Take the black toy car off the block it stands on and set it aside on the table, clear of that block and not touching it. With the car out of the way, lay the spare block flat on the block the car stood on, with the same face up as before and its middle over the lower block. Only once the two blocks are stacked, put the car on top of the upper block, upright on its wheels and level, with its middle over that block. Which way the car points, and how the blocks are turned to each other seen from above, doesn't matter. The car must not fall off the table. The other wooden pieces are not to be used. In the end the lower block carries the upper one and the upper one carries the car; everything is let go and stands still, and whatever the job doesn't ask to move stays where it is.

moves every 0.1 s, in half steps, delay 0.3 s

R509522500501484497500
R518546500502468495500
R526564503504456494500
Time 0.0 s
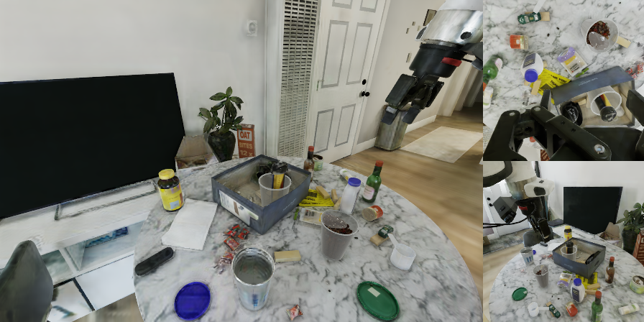C527 R593541369479597511412486455089e669446264

R529574506504448494500
R528578509506446493492
R526578508506444493492
R526576508506444493490
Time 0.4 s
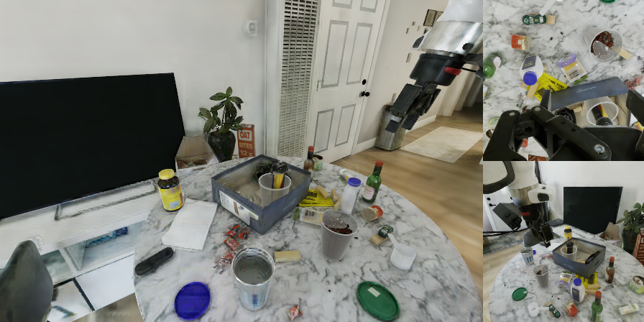C527 R596547368480598508419488443089e668445266

R526576508506444493500
R527574510507444492492
R527574510507444492500
R527576510507444492492
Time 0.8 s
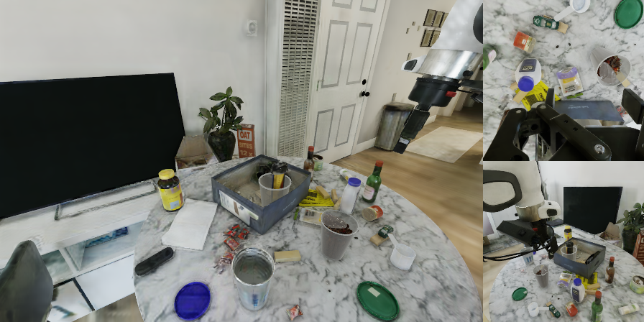C527 R601559368482598504436491423078e667444272

R527576510507442492500
R525576510507442492493
R525578510507444492500
R523578511507444492493
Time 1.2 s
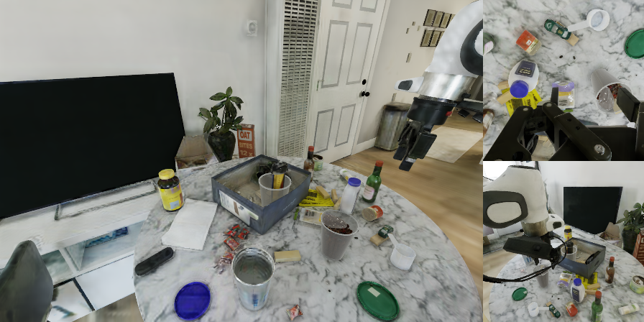C527 R605570368485599501460494409069e664443279

R523580511507444492500
R521580512506444493493
R520580510506444493500
R517580512506444493492
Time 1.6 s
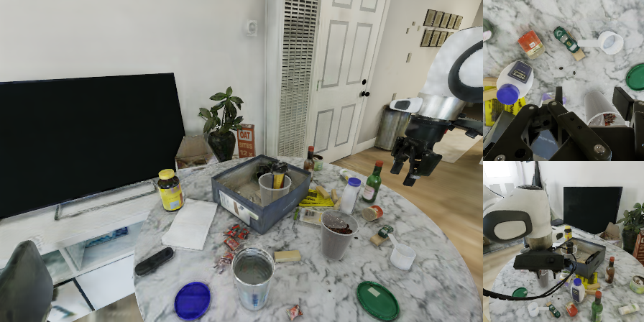C527 R610581368488599499487497401061e659443287

R517582512506446493500
R514584511506446493500
R513584514506446490500
R512580516506446490500
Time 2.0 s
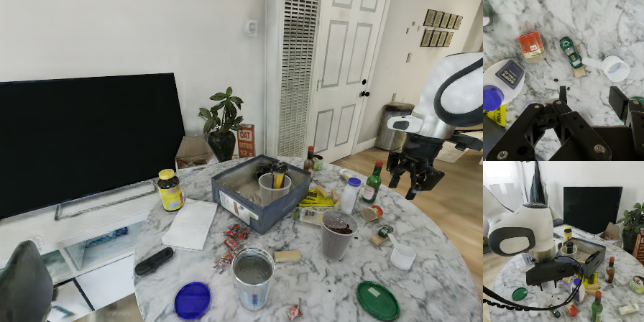C527 R613593368492600498515499401053e650444296

R507574519506452490500
R500560520506460493500
R499552521506470495500
R499542521505480497500
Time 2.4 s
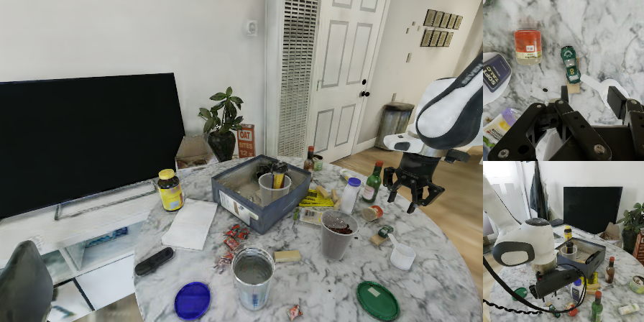C527 R616604368496600498540499409051e638447303

R498532519504486498500
R498526519502490499500
R495522518503492501500
R495520518504492500500
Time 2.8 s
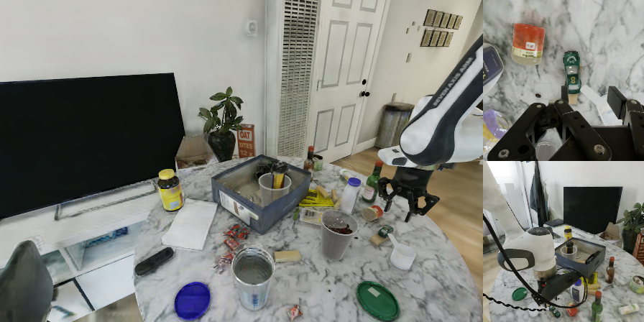C527 R616612368500600498554499416051e629451309

R496520515504492500500
R496520515504494500500
R495514513
R496508515
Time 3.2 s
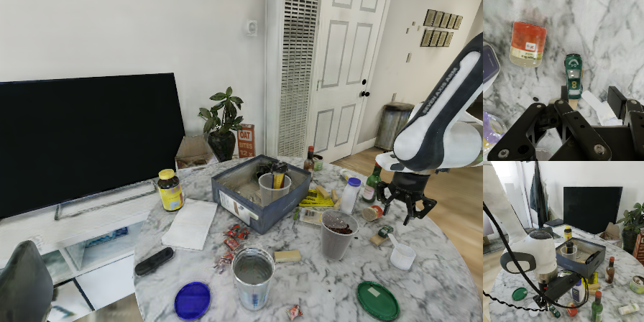C527 R616616368501600498557498418051e626454312

R494502516
R493500514
R493498514
R496498511
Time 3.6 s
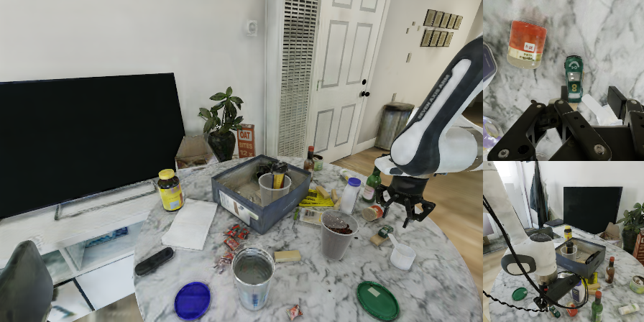C527 R616618368502600498559498419051e625455314

R499500507
hold
hold
hold
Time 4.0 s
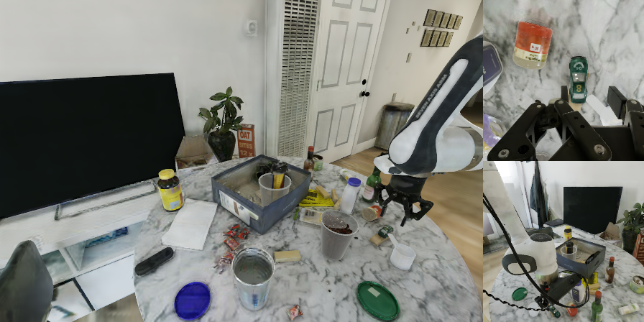C527 R616618370501600500559499419051e625455314

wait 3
R501518502500498500500
R501532506500496500500
R504542509
R507540510500496500500
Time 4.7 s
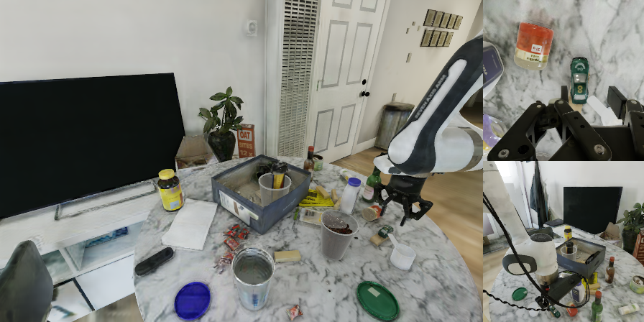C527 R616618370501600500559500419051e624456315

R504536509
R503530505
R500526504
R499524503
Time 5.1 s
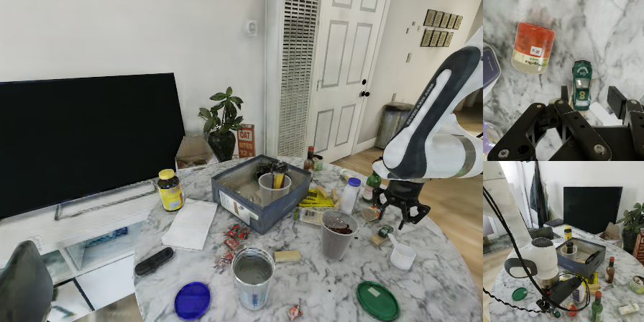C527 R616623371500600500560500420051e623459320

R499522503
R499522503
R500518504
R500512504
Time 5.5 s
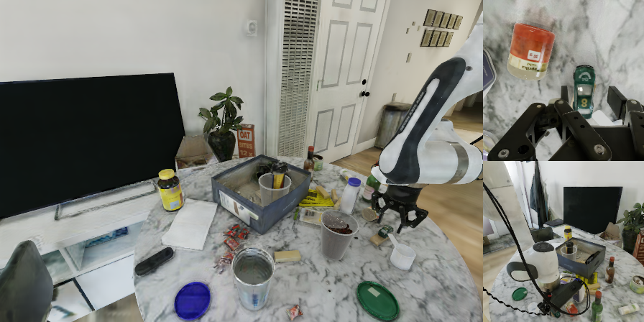C527 R616627371500600500561500421051e623462324

R500506504
hold
hold
hold
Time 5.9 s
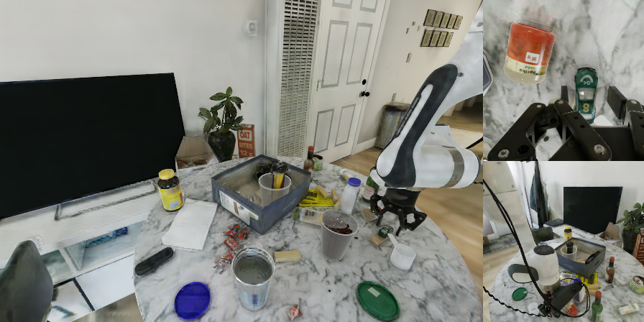C527 R616629371500600500561500421051e623464326

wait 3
R500500500500498500490
R498500501500498500490
R498500501500498500460
R498500501499500498460
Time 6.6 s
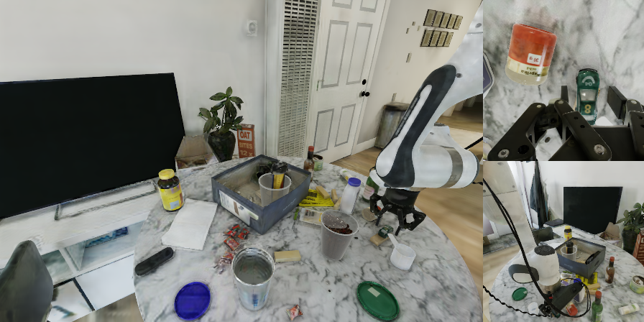C527 R616629372500600500561500421050e623464326

R500500500499500498461
R500500500497500499472
R500500500497500499474
R499500498497500499474
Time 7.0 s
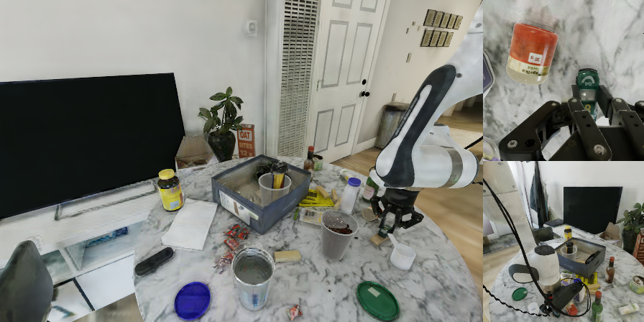C527 R616629372500600500561500421027e623464326

R501500497497500499474
hold
hold
hold
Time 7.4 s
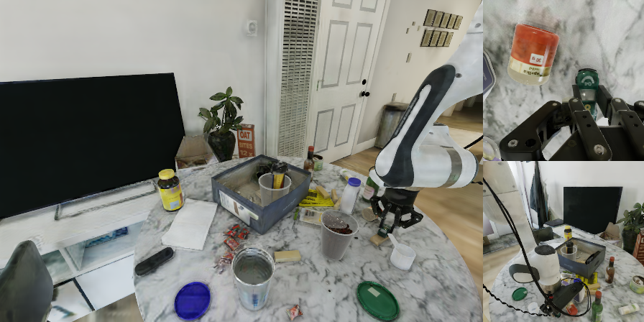C527 R616629372500600500562500421026e622464326

hold
R496498506
R492494515
R490480516
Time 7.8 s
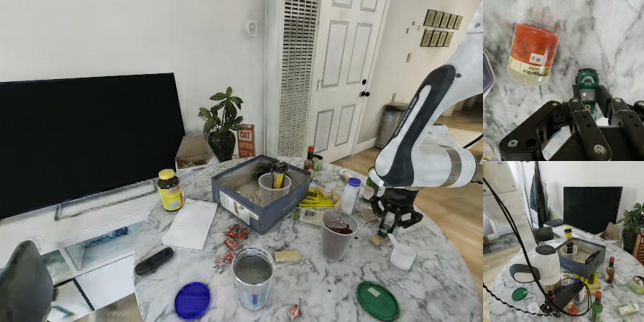C527 R616629372500600500562500421026e622464326

R488464517
R484440503
R480416490
R460422461502512504490
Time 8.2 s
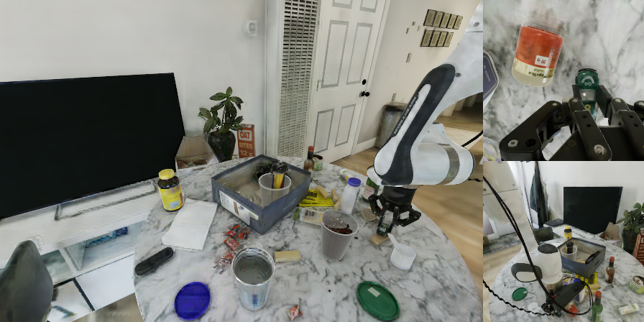C527 R616629373501600499562499421026e621463325

R447434434503524505490
R449454425502526504490
R449470416502530504490
R450480417501534502490
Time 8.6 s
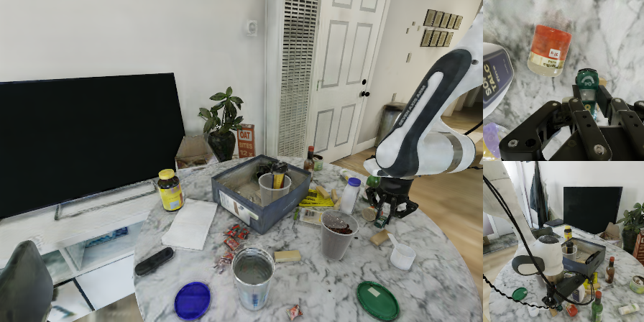C527 R612621374502600499559498419026e620460318

R454482426502534504490
R452488430504536503490
R450492431504538505490
R452496436506536504490
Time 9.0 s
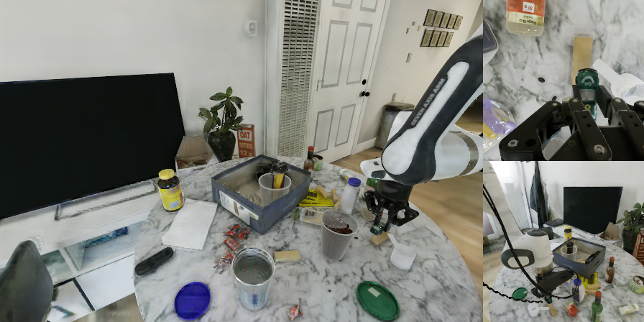C527 R603619362502600498546497411026e619456310

R462516452506534504490
R473532466506532504490
R487544482506530504490
R497548495505524502490
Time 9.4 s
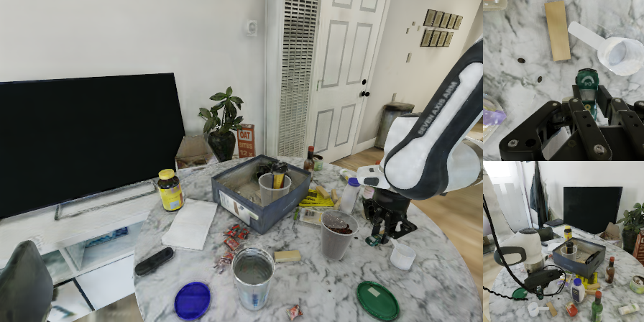C527 R595619352502600497530497405026e616456306

R503546505504518500490
R501540511505512502490
R498534514505508502490
R497528512505504502490
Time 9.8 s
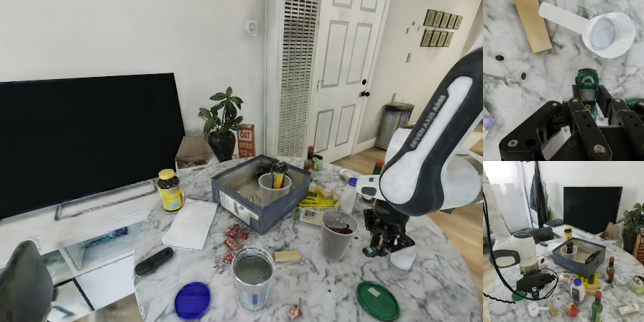C527 R592624347501600498517497402026e612458307

R497524512
R499522512
R498522510
R501518511
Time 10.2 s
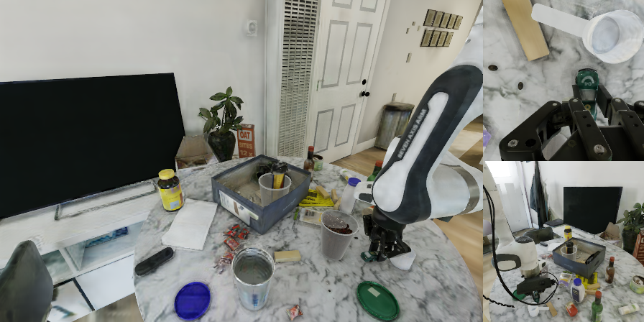C527 R593629347501600498513497401026e610462312

R501512511
R501506511
R500504509
R501504506
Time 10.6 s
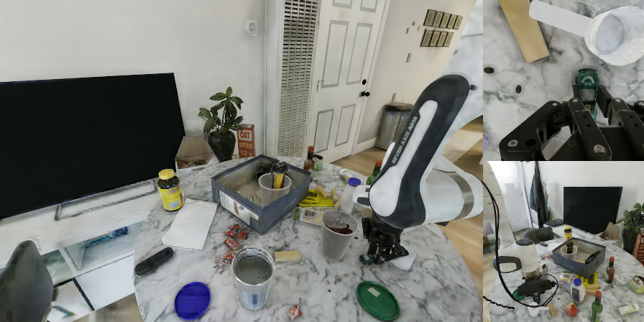C527 R592632347501600498512498401026e609465315

R503504505
R502504504
R503504501
hold
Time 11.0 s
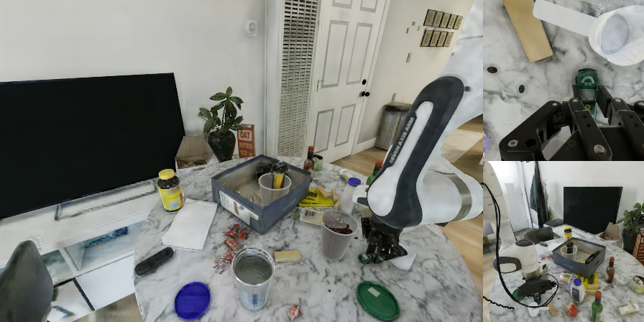C527 R592632348501600499512499401026e609465316

hold
R501504497
R501504497
R501504497
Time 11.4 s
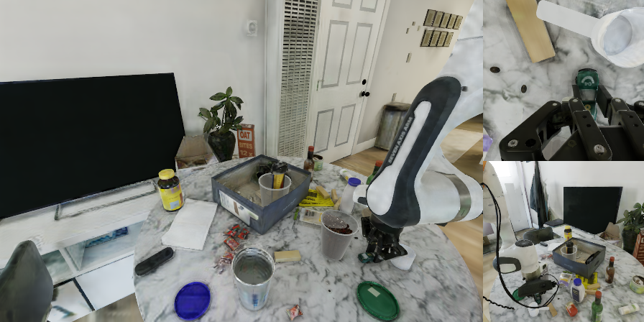C527 R592632349500600500513500401026e609465317

R501504497
R501504497
R501504497
R501502497500502500526
R501502497500502500526
R501502497500502500526
R502500499499502498524
R497466504500502500514
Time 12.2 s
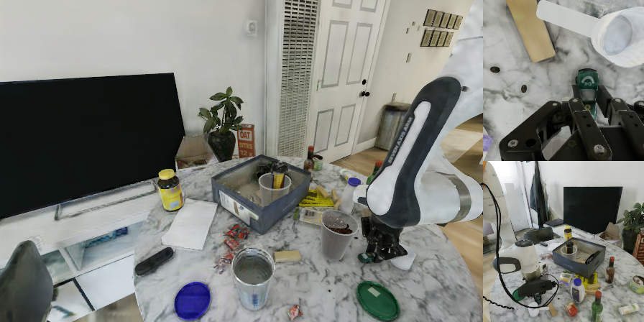C527 R592632349500600500513500401026e609466317

R494432507
R492394502
R489362492
R484336476495502504500
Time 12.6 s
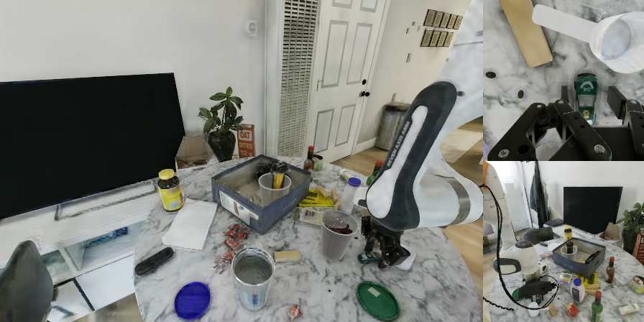C527 R594633349502600500513500401051e608466316

R484324461494504505500
R489368448492506506500
R464390442490508507500e647434460
R437408446490508507500
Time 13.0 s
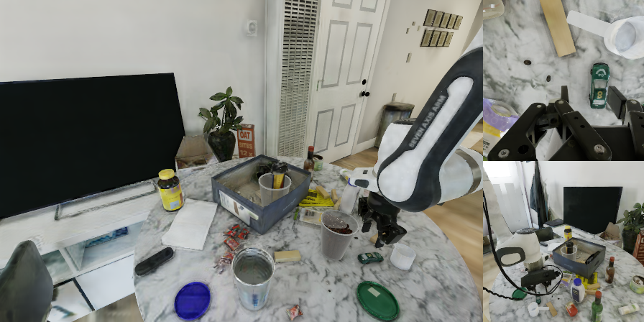C527 R591618356503600504514504401051e613457304

R416434458491508504500
R406456469492508502500
R407474482493506499500
R407488486494506496500
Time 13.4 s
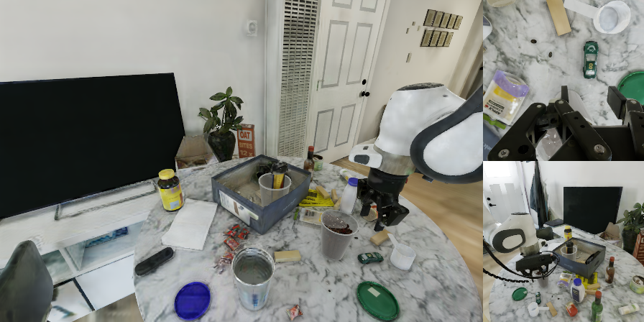C527 R584603353501600503513503401051e628448296

R407498491496508495500
R406504493496508495500
R404506494497508495500
R403506495497506493500
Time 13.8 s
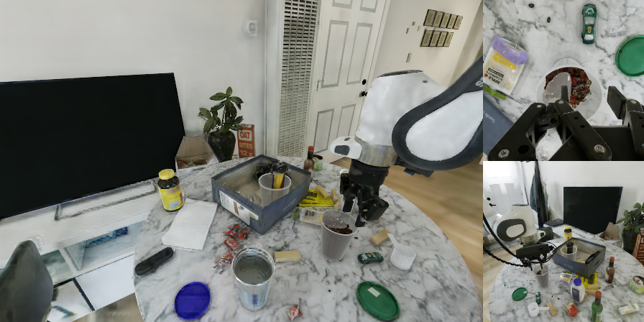C527 R569598351498600502511502401051e627448295

R403504497497506493500
R406514498496508495500
R409526499496508495500
R413534499496508495500
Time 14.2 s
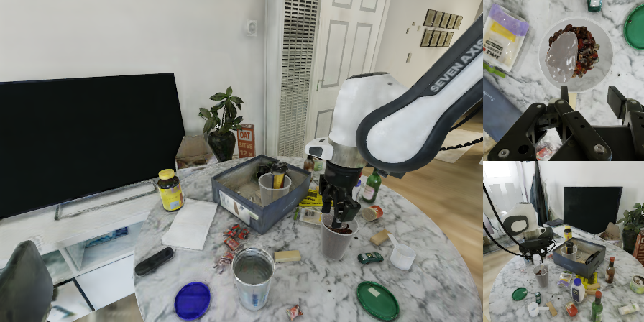C527 R555598352498600502510502401051e617452293

R434556500497508495500
R453568502497508495500
R470570503497508495500
R480556505498506496500
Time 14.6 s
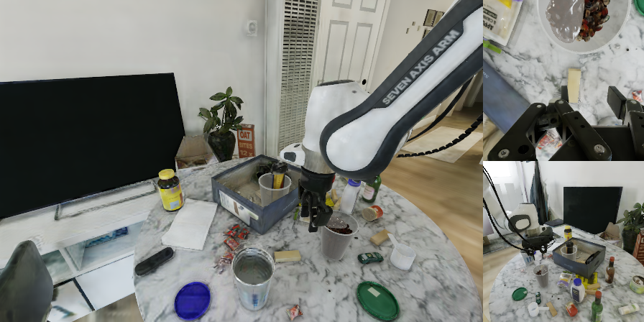C527 R541602352498600501509501400051e606458293

R486544507
R489532505
R491522504
R493516503
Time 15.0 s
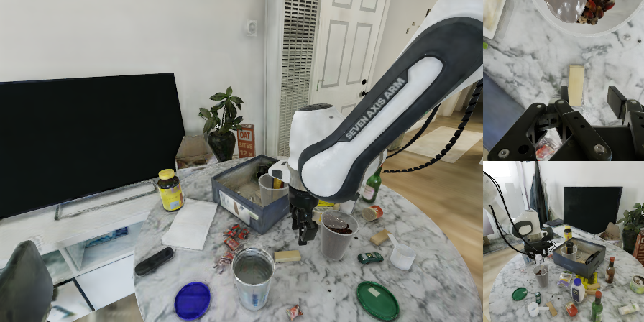C527 R537613351501600501507500400051e597466294

R495512503
R494508501
R494508501
R494508501
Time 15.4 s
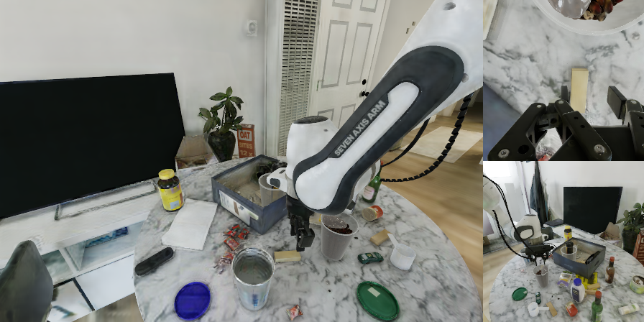C527 R536619352502600501506501400051e593470295

R494504501
R495500503
R495494503
R494490501
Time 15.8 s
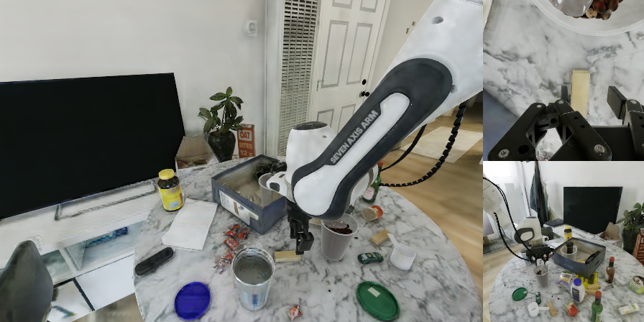C527 R536622352502600501506500400051e592472296

R496486500
R496486500e513488509
R497486499
R499488498
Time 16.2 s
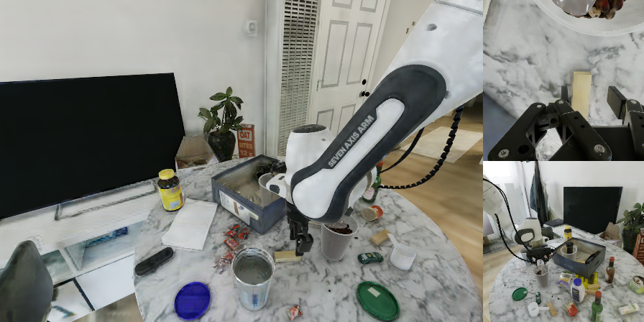C527 R536623352502600501506501400051e591473296

R504486498
R503488496
R505492496
R508496494
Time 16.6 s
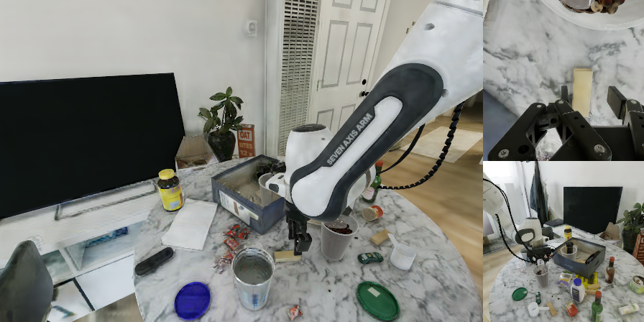C527 R535623352500600500505500400051e592472297

R510500493
R508500494
R505500496
hold
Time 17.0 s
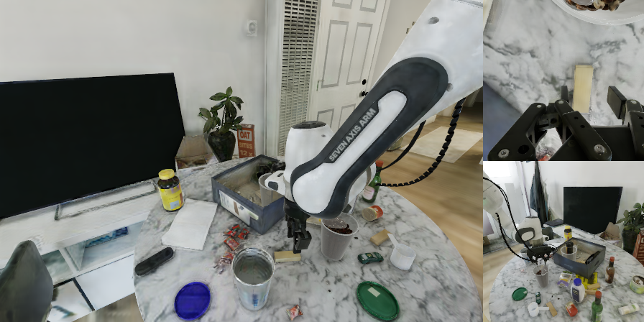C527 R535621352500600501507501400051e593471298

hold
hold
hold
R498520501500502500500
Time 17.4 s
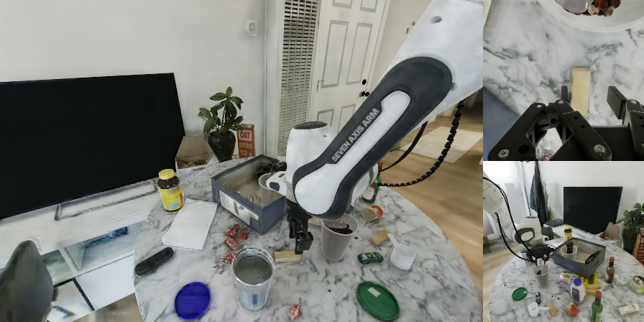C527 R536621352501600500506500400051e593471297

R498534501
R497546504500504500500
R494548507
R493550512
R486546513
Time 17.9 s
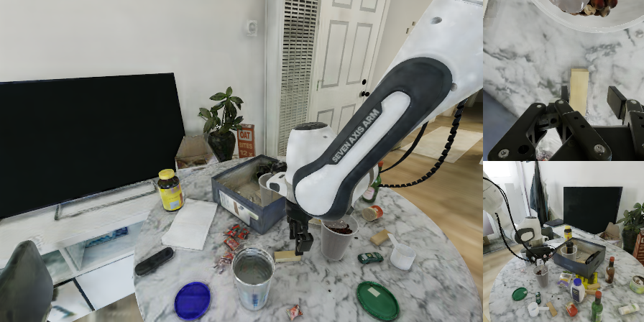C527 R536622351501600500505499400051e593471298

R483544515
R480542514
R481540516
R483540515
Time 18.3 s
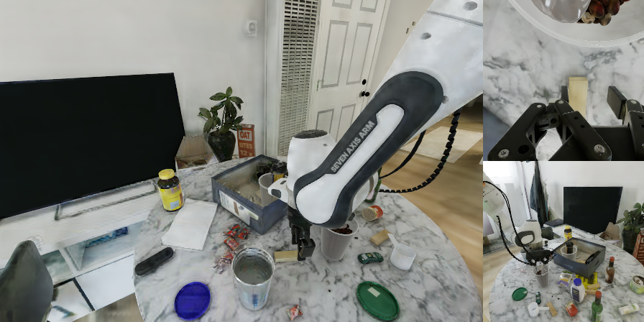C527 R537626350502600499505499400051e591473299

R483538515
R483532515
R483528515
R483524515
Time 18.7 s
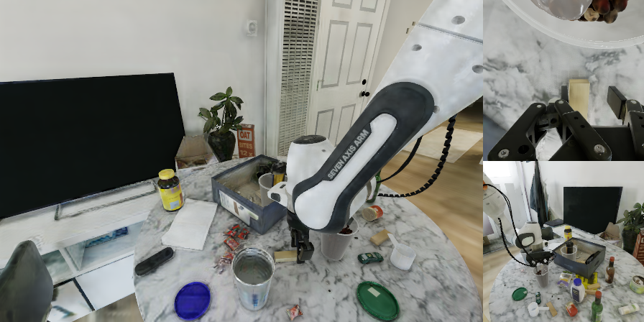C527 R537629350502600499504499400051e590475300

R483522515
R484520514
R484520514
R487520510
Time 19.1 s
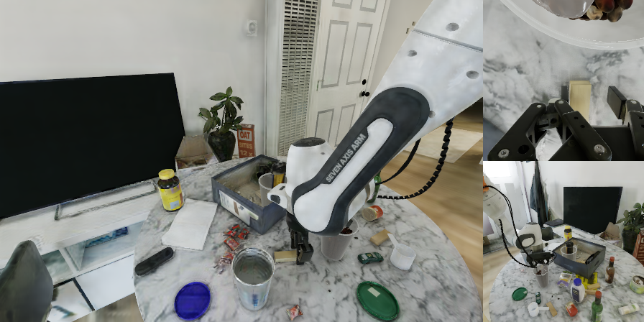C527 R537630350502600499504499400051e589477300

R491516509
R494510505
R497502504
hold
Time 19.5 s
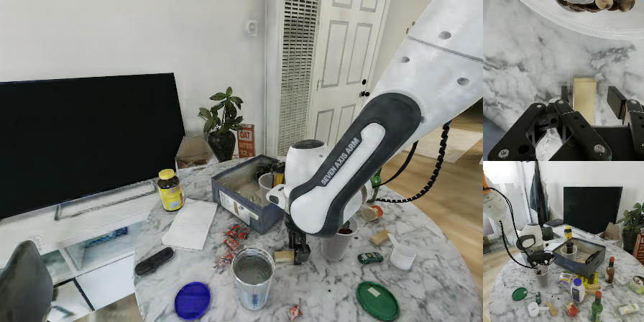C527 R536632352501600500503500400051e588478300

R502494499
R501494497
R503494496
R503494496
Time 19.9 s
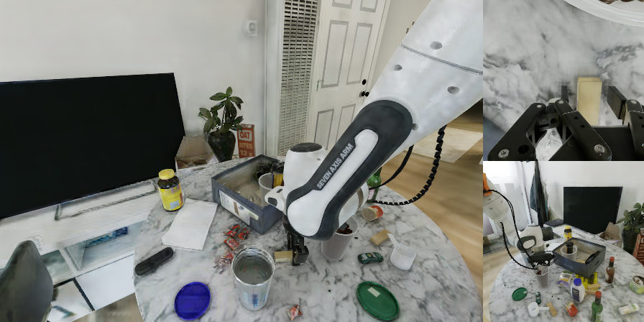C527 R535634352501600500504500400051e587480301

R503494496
R503494496
R503494496
R503494496
R503494496498500501460
R505496496498500501460
R505498496497500499460
R505500497499500498463
R505500497499500498473
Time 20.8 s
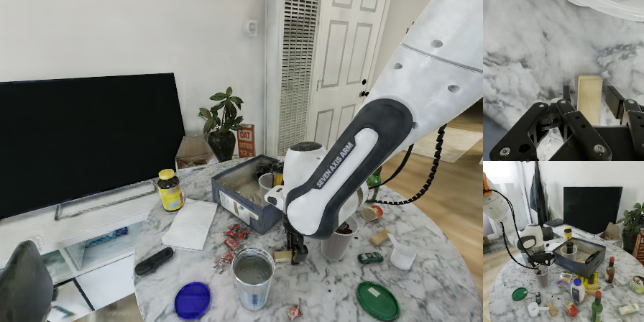C527 R534633353500600500504500400042e587480301

R504500498499500498475
R504500498499500498475
R502500499500500500475
hold
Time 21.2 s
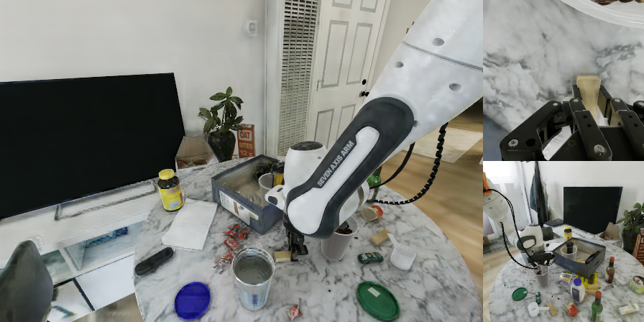C527 R535633352500600500504500400025e588479301

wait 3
R500470500
R500440500
R500404500
R503378501
R509358500501494497490
R514348498501490497490
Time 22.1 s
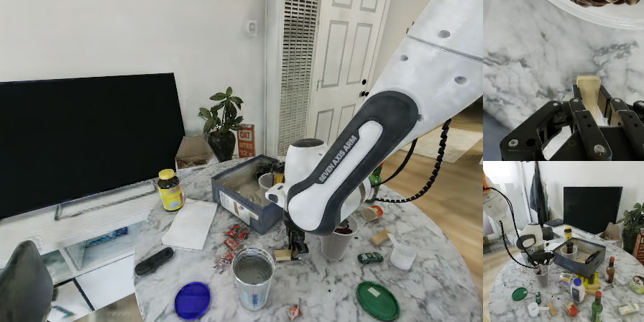C527 R534630352499600500504500400025e589477300

R547362502503486496490
R579380507503482496490
R603422511503482496490
R612456512501482497490
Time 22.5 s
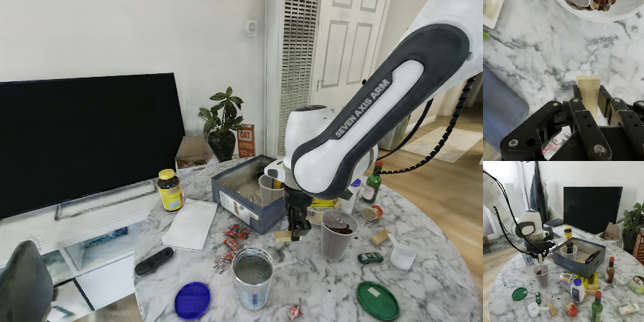C527 R534610353499600499509499400025e598466297

R610480512501482497490
R603492518502480499490
R598494525504480500490
R594492531505480502490
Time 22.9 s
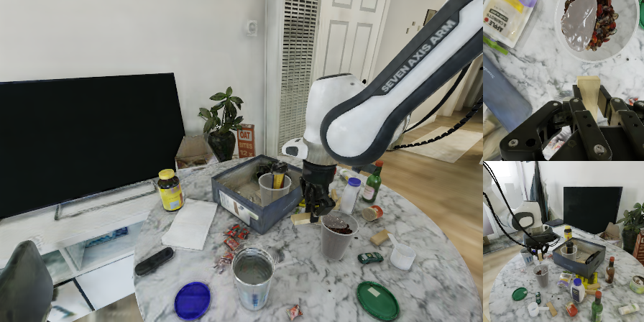C527 R547598355500600498518498402025e611455296

R594490531506482504490
R592490532506482504490
R592488532506482504490
R591488533506480504490
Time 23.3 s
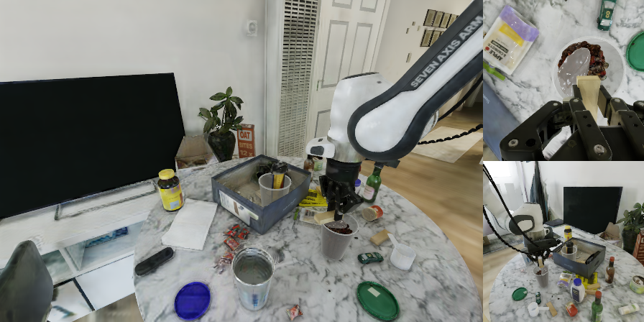C527 R563599357502600497527497404025e619452297

R591490533506480504490
R589490533506482504490
R588500536506482504490
R585510540506482504490
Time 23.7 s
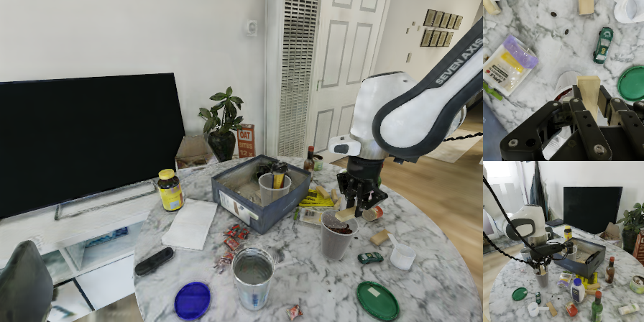C527 R578599359502600497536496407025e626449298

R584518542508482503490
R576534544508484503490
R569546547506486504490
R563558550507486501490
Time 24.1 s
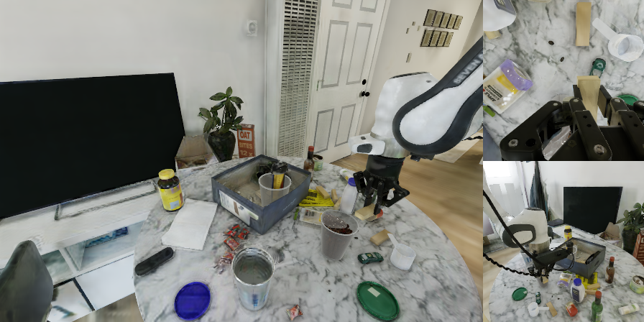C527 R592600362502600497544496411025e631448300

R559572554508490498490
R556582553507494497490e436550576
R548582550506496495490e444552579
R540580547506498495490
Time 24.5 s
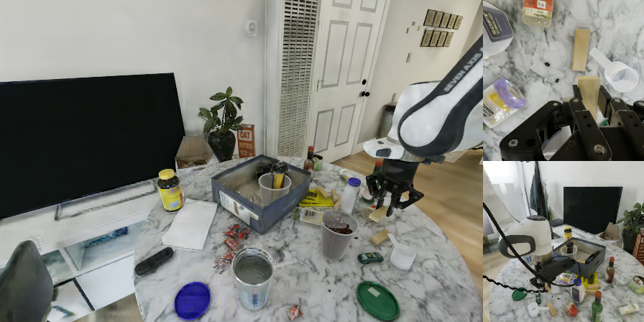C527 R603606365498600497551498414025e630449303

R528574544507500497490
R516566539505500497490
R510558535
R506550532
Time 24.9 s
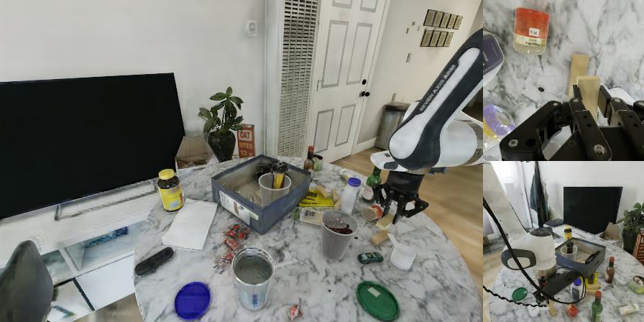C527 R612616367499600497553498415025e625454312

R503544530505502497490
R499538527505502497490
R499536525505502497490
R499534525506500499490
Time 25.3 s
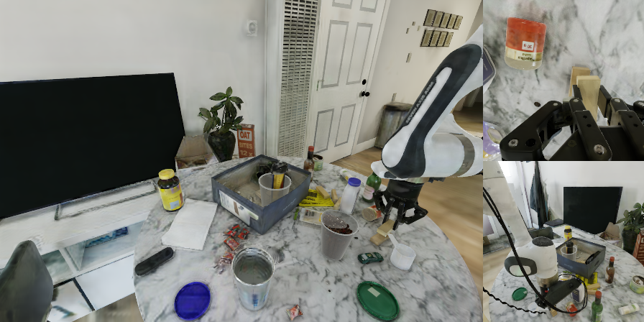C527 R614622368500600497553498415025e623458318

R499534525
R500532524
R501528526
R499522525
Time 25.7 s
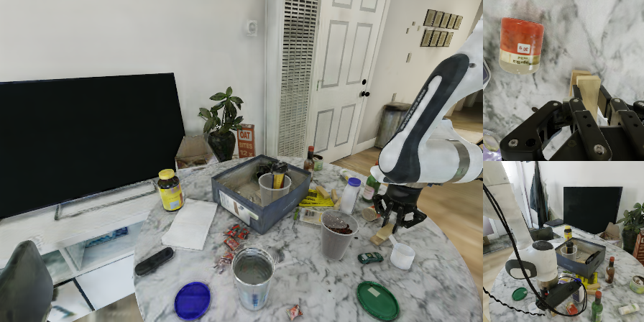C527 R614626368500600498554498416025e622461321

R497518526
R497514526
R497514526
R497514526
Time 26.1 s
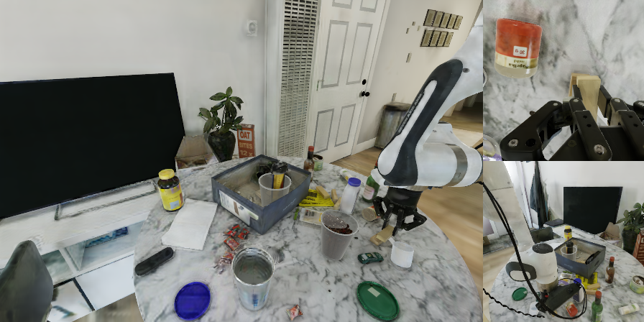C527 R615628368500600498554498416025e622462324

R499514521
R500512513
R499508507
R501504502
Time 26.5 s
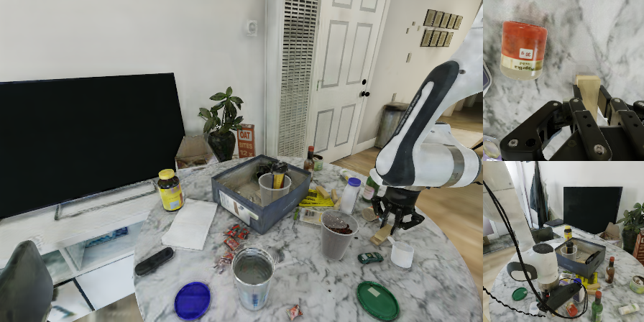C527 R615628370500600499553500416025e622463324

hold
hold
hold
R501500497500500500514
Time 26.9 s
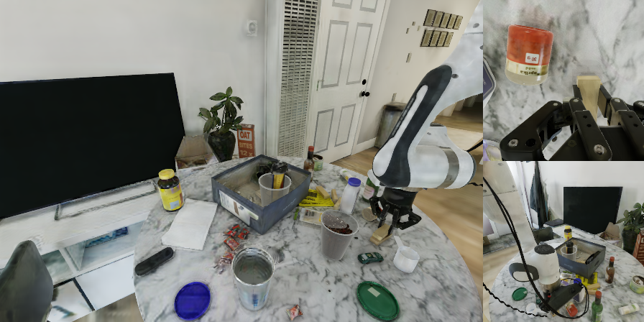C527 R614629371500600500553500415025e621464326

R501500497500500500514
R501498497500500500514
R500496500500500500507
R498470501
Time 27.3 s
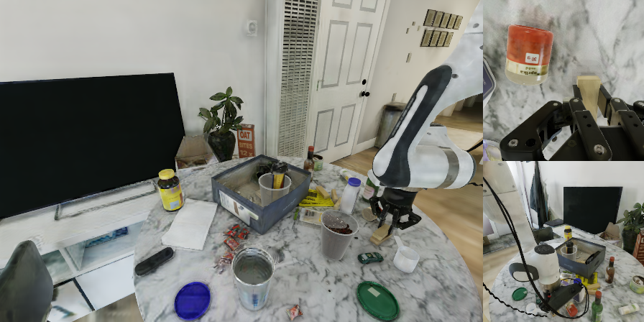C527 R615629371500600500553500415028e621464326

R497446504
R480430485500508500513
R459420460498516501513
R438434430496528502509
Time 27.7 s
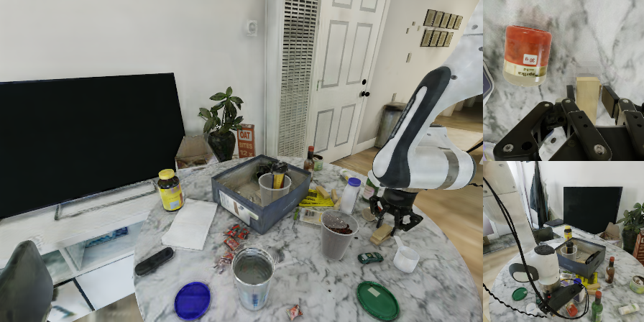C527 R615629371501600500553500415039e620464325

R428454408495536503500
R444472414495532503500
R451482419495534503500
R460486430496534502500
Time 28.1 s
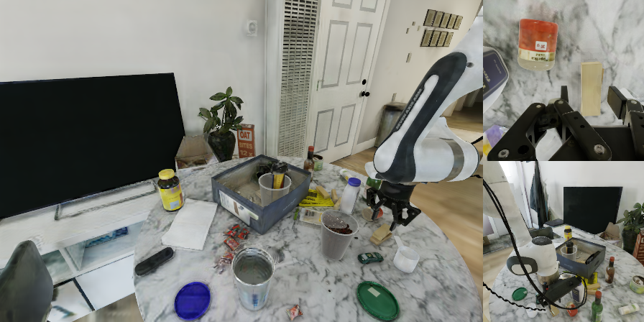C527 R609623370501600502546501411052e618460317

R459486437498534501500
R466484447498528501500
R470484455499524503500
R478484462499522503500
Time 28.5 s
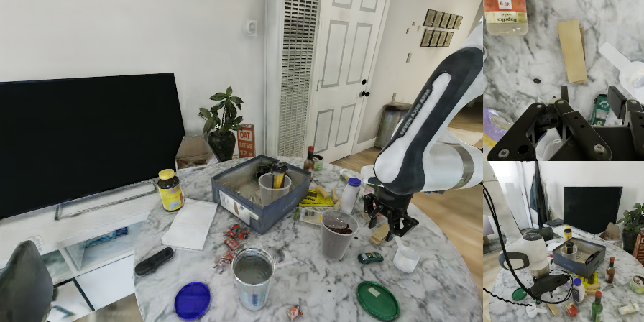C527 R601622360501600501533500406051e615459311

R482484466501520502500
R483484468500518500500
R485486467500514500500
R486486469500514500500
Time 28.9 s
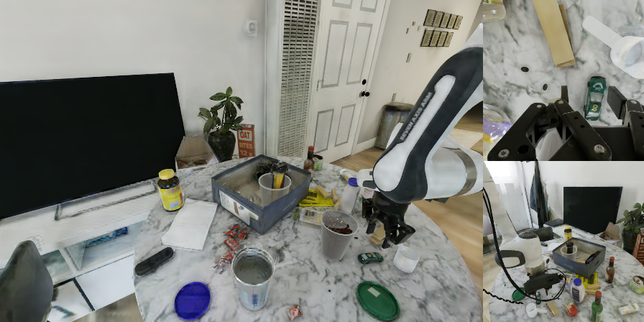C527 R596623355501600500523500403051e613459308

R489486472501514502500
R491486476501514502500
R494486478501512502500
R495486480500508500500
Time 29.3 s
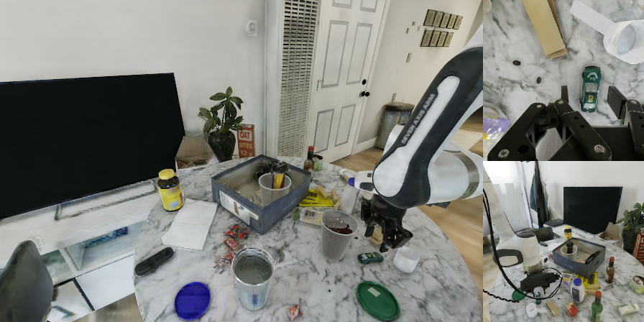C527 R593623352501600500518500402051e612459306

R498486481500506500500
R499486483
R502486486
R503486488
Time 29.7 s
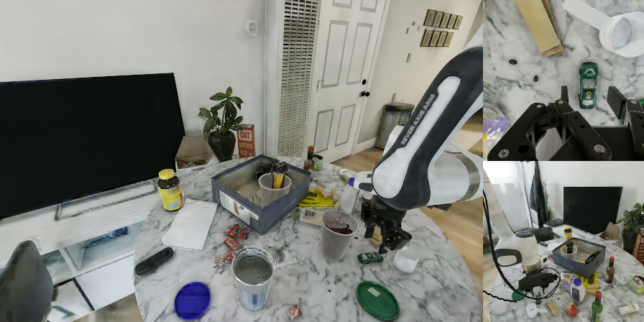C527 R592623351501600500514500401051e611459306

R504486489
R501486493
R500488496
R499492498
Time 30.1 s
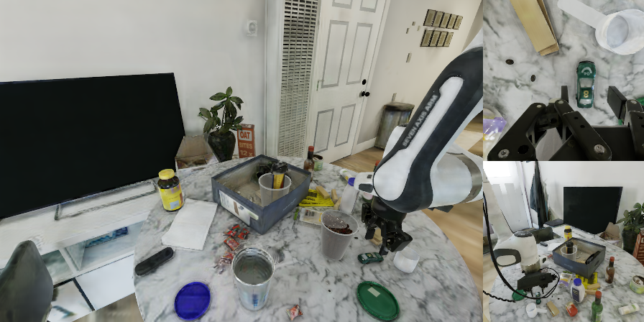C527 R592623350501600500513500401051e611458305

hold
hold
hold
R500504500
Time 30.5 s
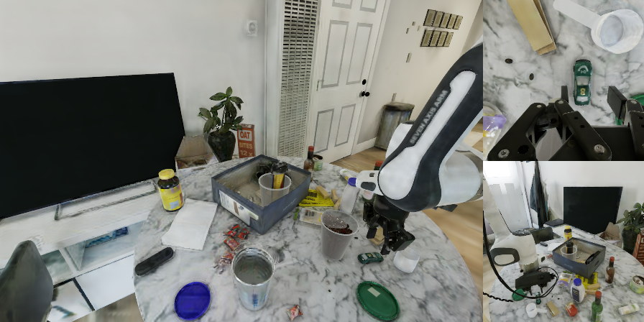C527 R592621349500600500512500401051e612457303

R500504500
R500504500
hold
R500504500
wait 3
R501504502
R500522500
R500536500500498500500
R498546501
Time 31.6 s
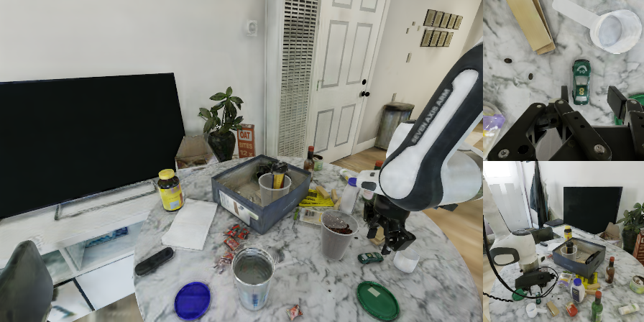C527 R592621349500600500512500401051e613457303

R499544507
R498542510
R496536511
R494532512
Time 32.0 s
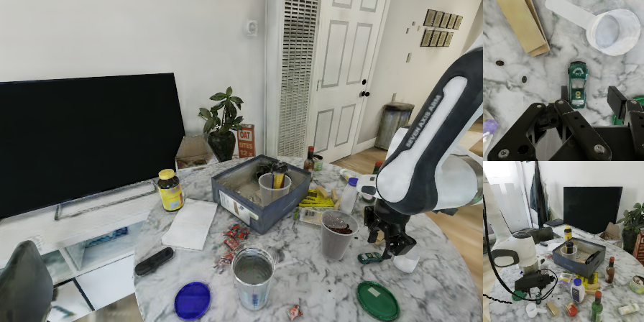C527 R593624347501600498512498401051e611459306

R494528512
R494526512
R496526511
R495524509
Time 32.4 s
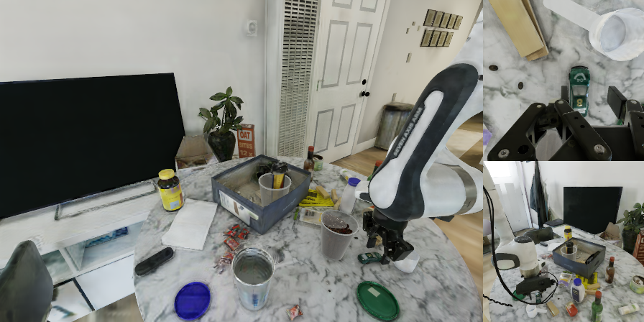C527 R593629347501600498512498401051e609462310

R497518508
R497512508
R497506508
R497504508
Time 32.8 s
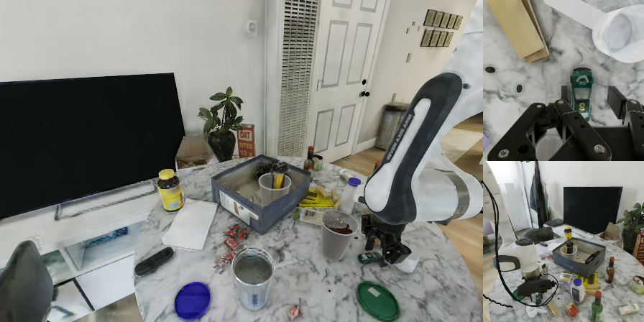C527 R593632347501600498512498401051e608464313

R497504508
R497504508
R498504505
R500504504
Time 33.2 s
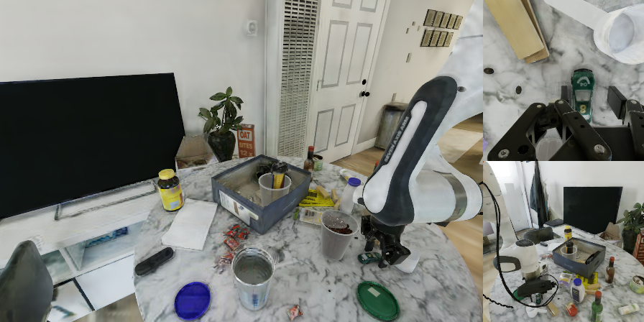C527 R592632348501600498512498401051e607465314

hold
hold
hold
hold
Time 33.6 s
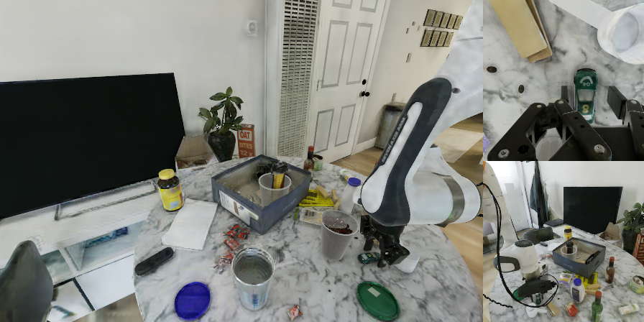C527 R592633348500600500513500401051e607466315

hold
R499498498500498500460
R499498498500498500460
R499498498500498500460
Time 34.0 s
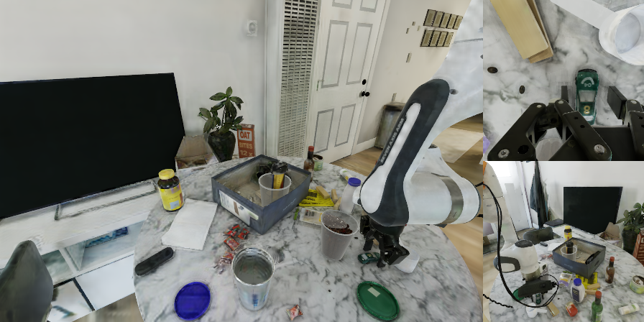C527 R592633349501600500513500401051e607466315

R500498500500500500463
R500498500500500500473
R500498500500500500473
R500498500500500500473
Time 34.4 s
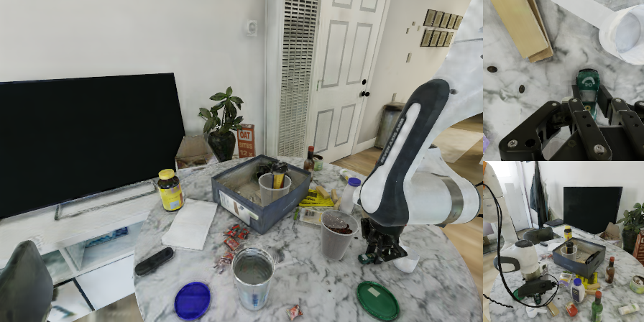C527 R592633348500600500514500401026e607466315

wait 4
R500468500500496500490
R500438500500492500490
R511406508498478501490
R519384509496468502490
R540402519495464503490
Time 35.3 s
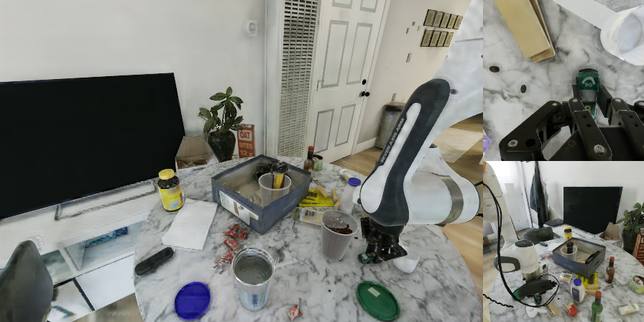C527 R592632350501600501515501401026e607465314

R558430526493464503490
R568460532492466502490
R574482545494466501490
R572492550495466498490
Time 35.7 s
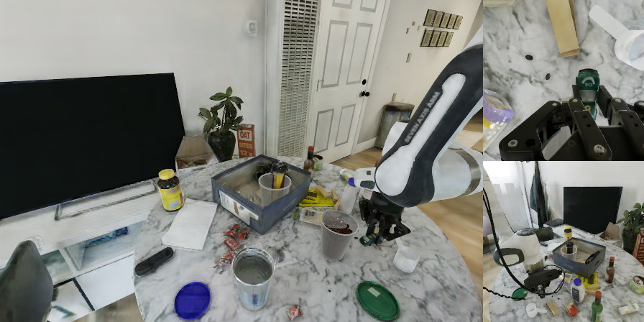C527 R594620356501600503531502405026e613458306

R562496546496468500490
R547508540494478501490
R535518532494488501490
R524528524494494501490
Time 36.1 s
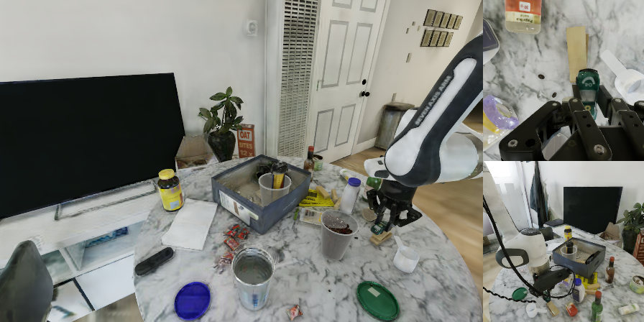C527 R605617363501600502547502412026e620455308

R517532518494496501490
R507536510
R503536505
R499534503
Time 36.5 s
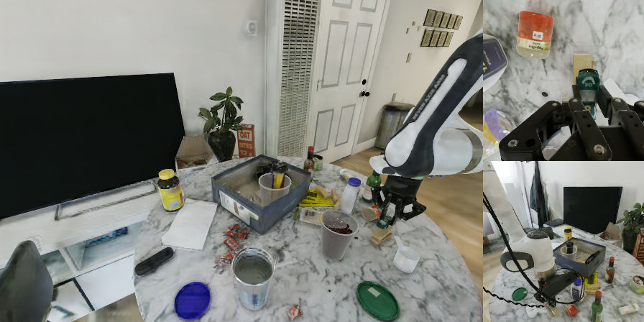C527 R611618369500600502553501415026e622456313

R499532503
R500530504
R500530504
R501524506
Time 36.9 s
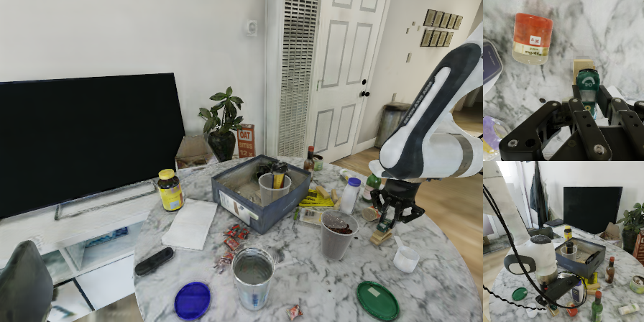C527 R612621369500600500553500415026e621458317

R501518506
R501512506
R500508504
R500508504
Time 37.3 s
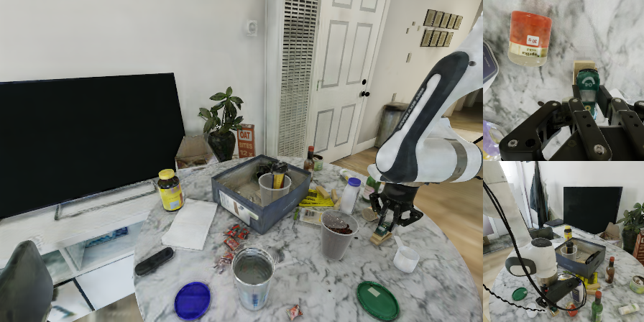C527 R612624369500600500554500416026e620460319

R502506504
R502506504
R501504502
hold
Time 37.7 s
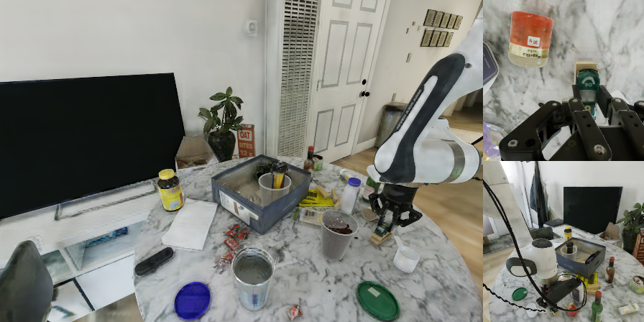C527 R612625369500600500553500415026e620461320

hold
hold
hold
R499498498500500500514
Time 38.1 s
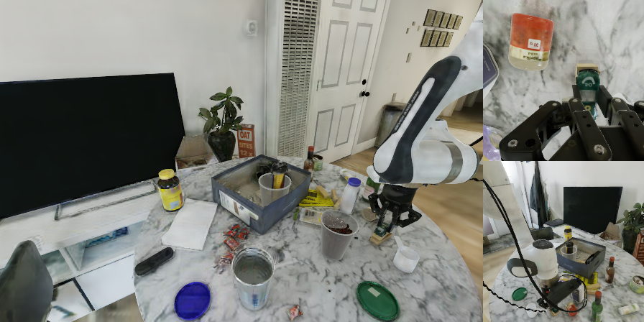C527 R612626370500600500553500415026e620461321

R499498498500500500514
R499498498500500500515
R499496498500500500507
R499466498
R499438498
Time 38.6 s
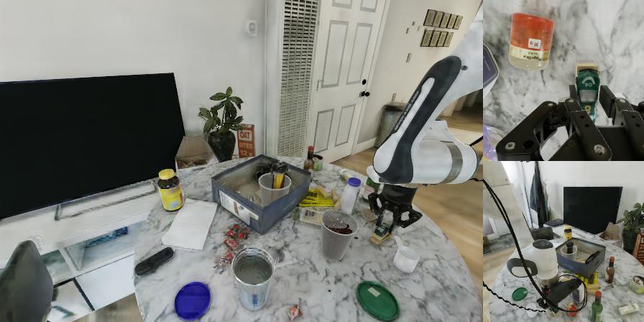C527 R612626370500600500553500415037e620461321

R498404496500500500540
R496380486498502501540
R497402475496504502540
R496434464494504505535
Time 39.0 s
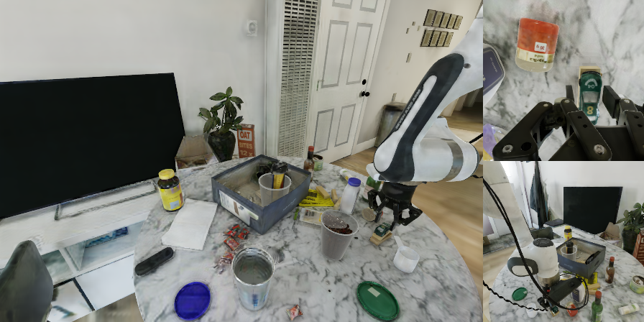C527 R612623372501600501554500416042e620460318

R502466462493504503525
R509486467494504501515
R510492473495504498505
R507494477495504498500
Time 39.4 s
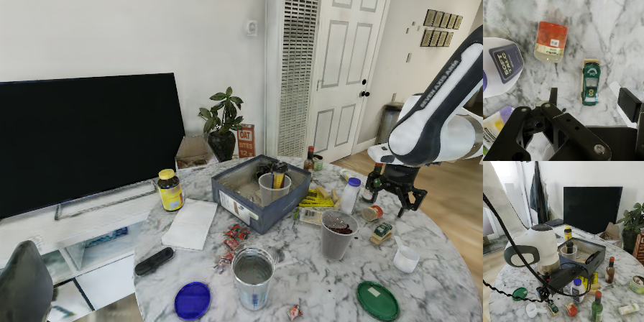C527 R611611373500600503555502416078e625453309

R500492482
R499492489
R497492495
R499496498
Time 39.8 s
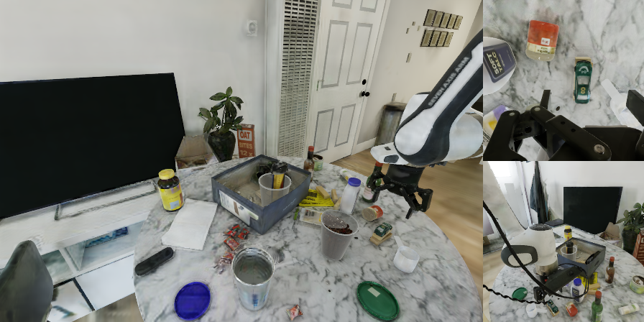C527 R612610371501600501554500416089e627451308

hold
hold
hold
hold
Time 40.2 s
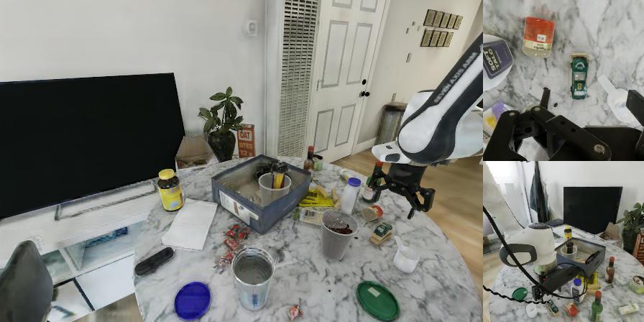C527 R612609369500600500553500415089e629451306

hold
hold
hold
hold
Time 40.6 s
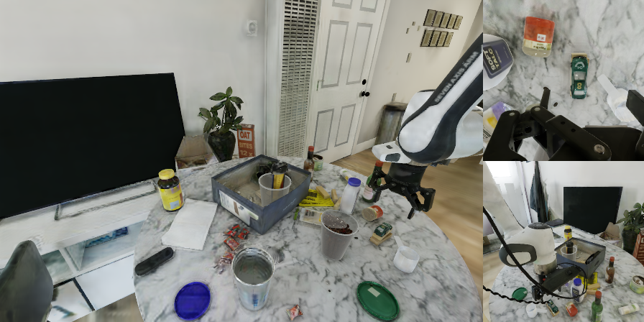C527 R612609369500600500553500415089e629450306

hold
hold
hold
hold
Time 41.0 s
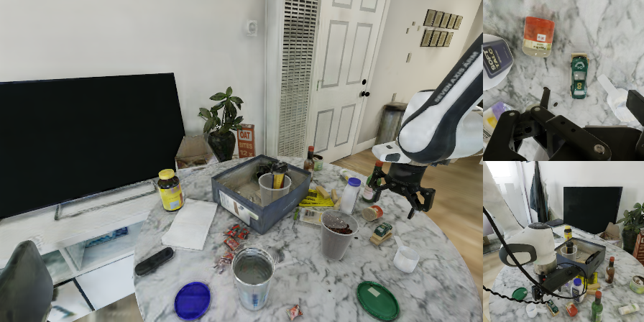C527 R612609369500600500553500415089e629450306

hold
hold
hold
hold
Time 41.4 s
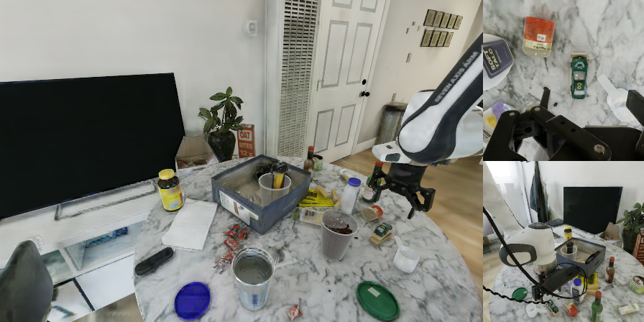C527 R612609369500600500553500415089e629450306

hold
R500500504
R498498505
done
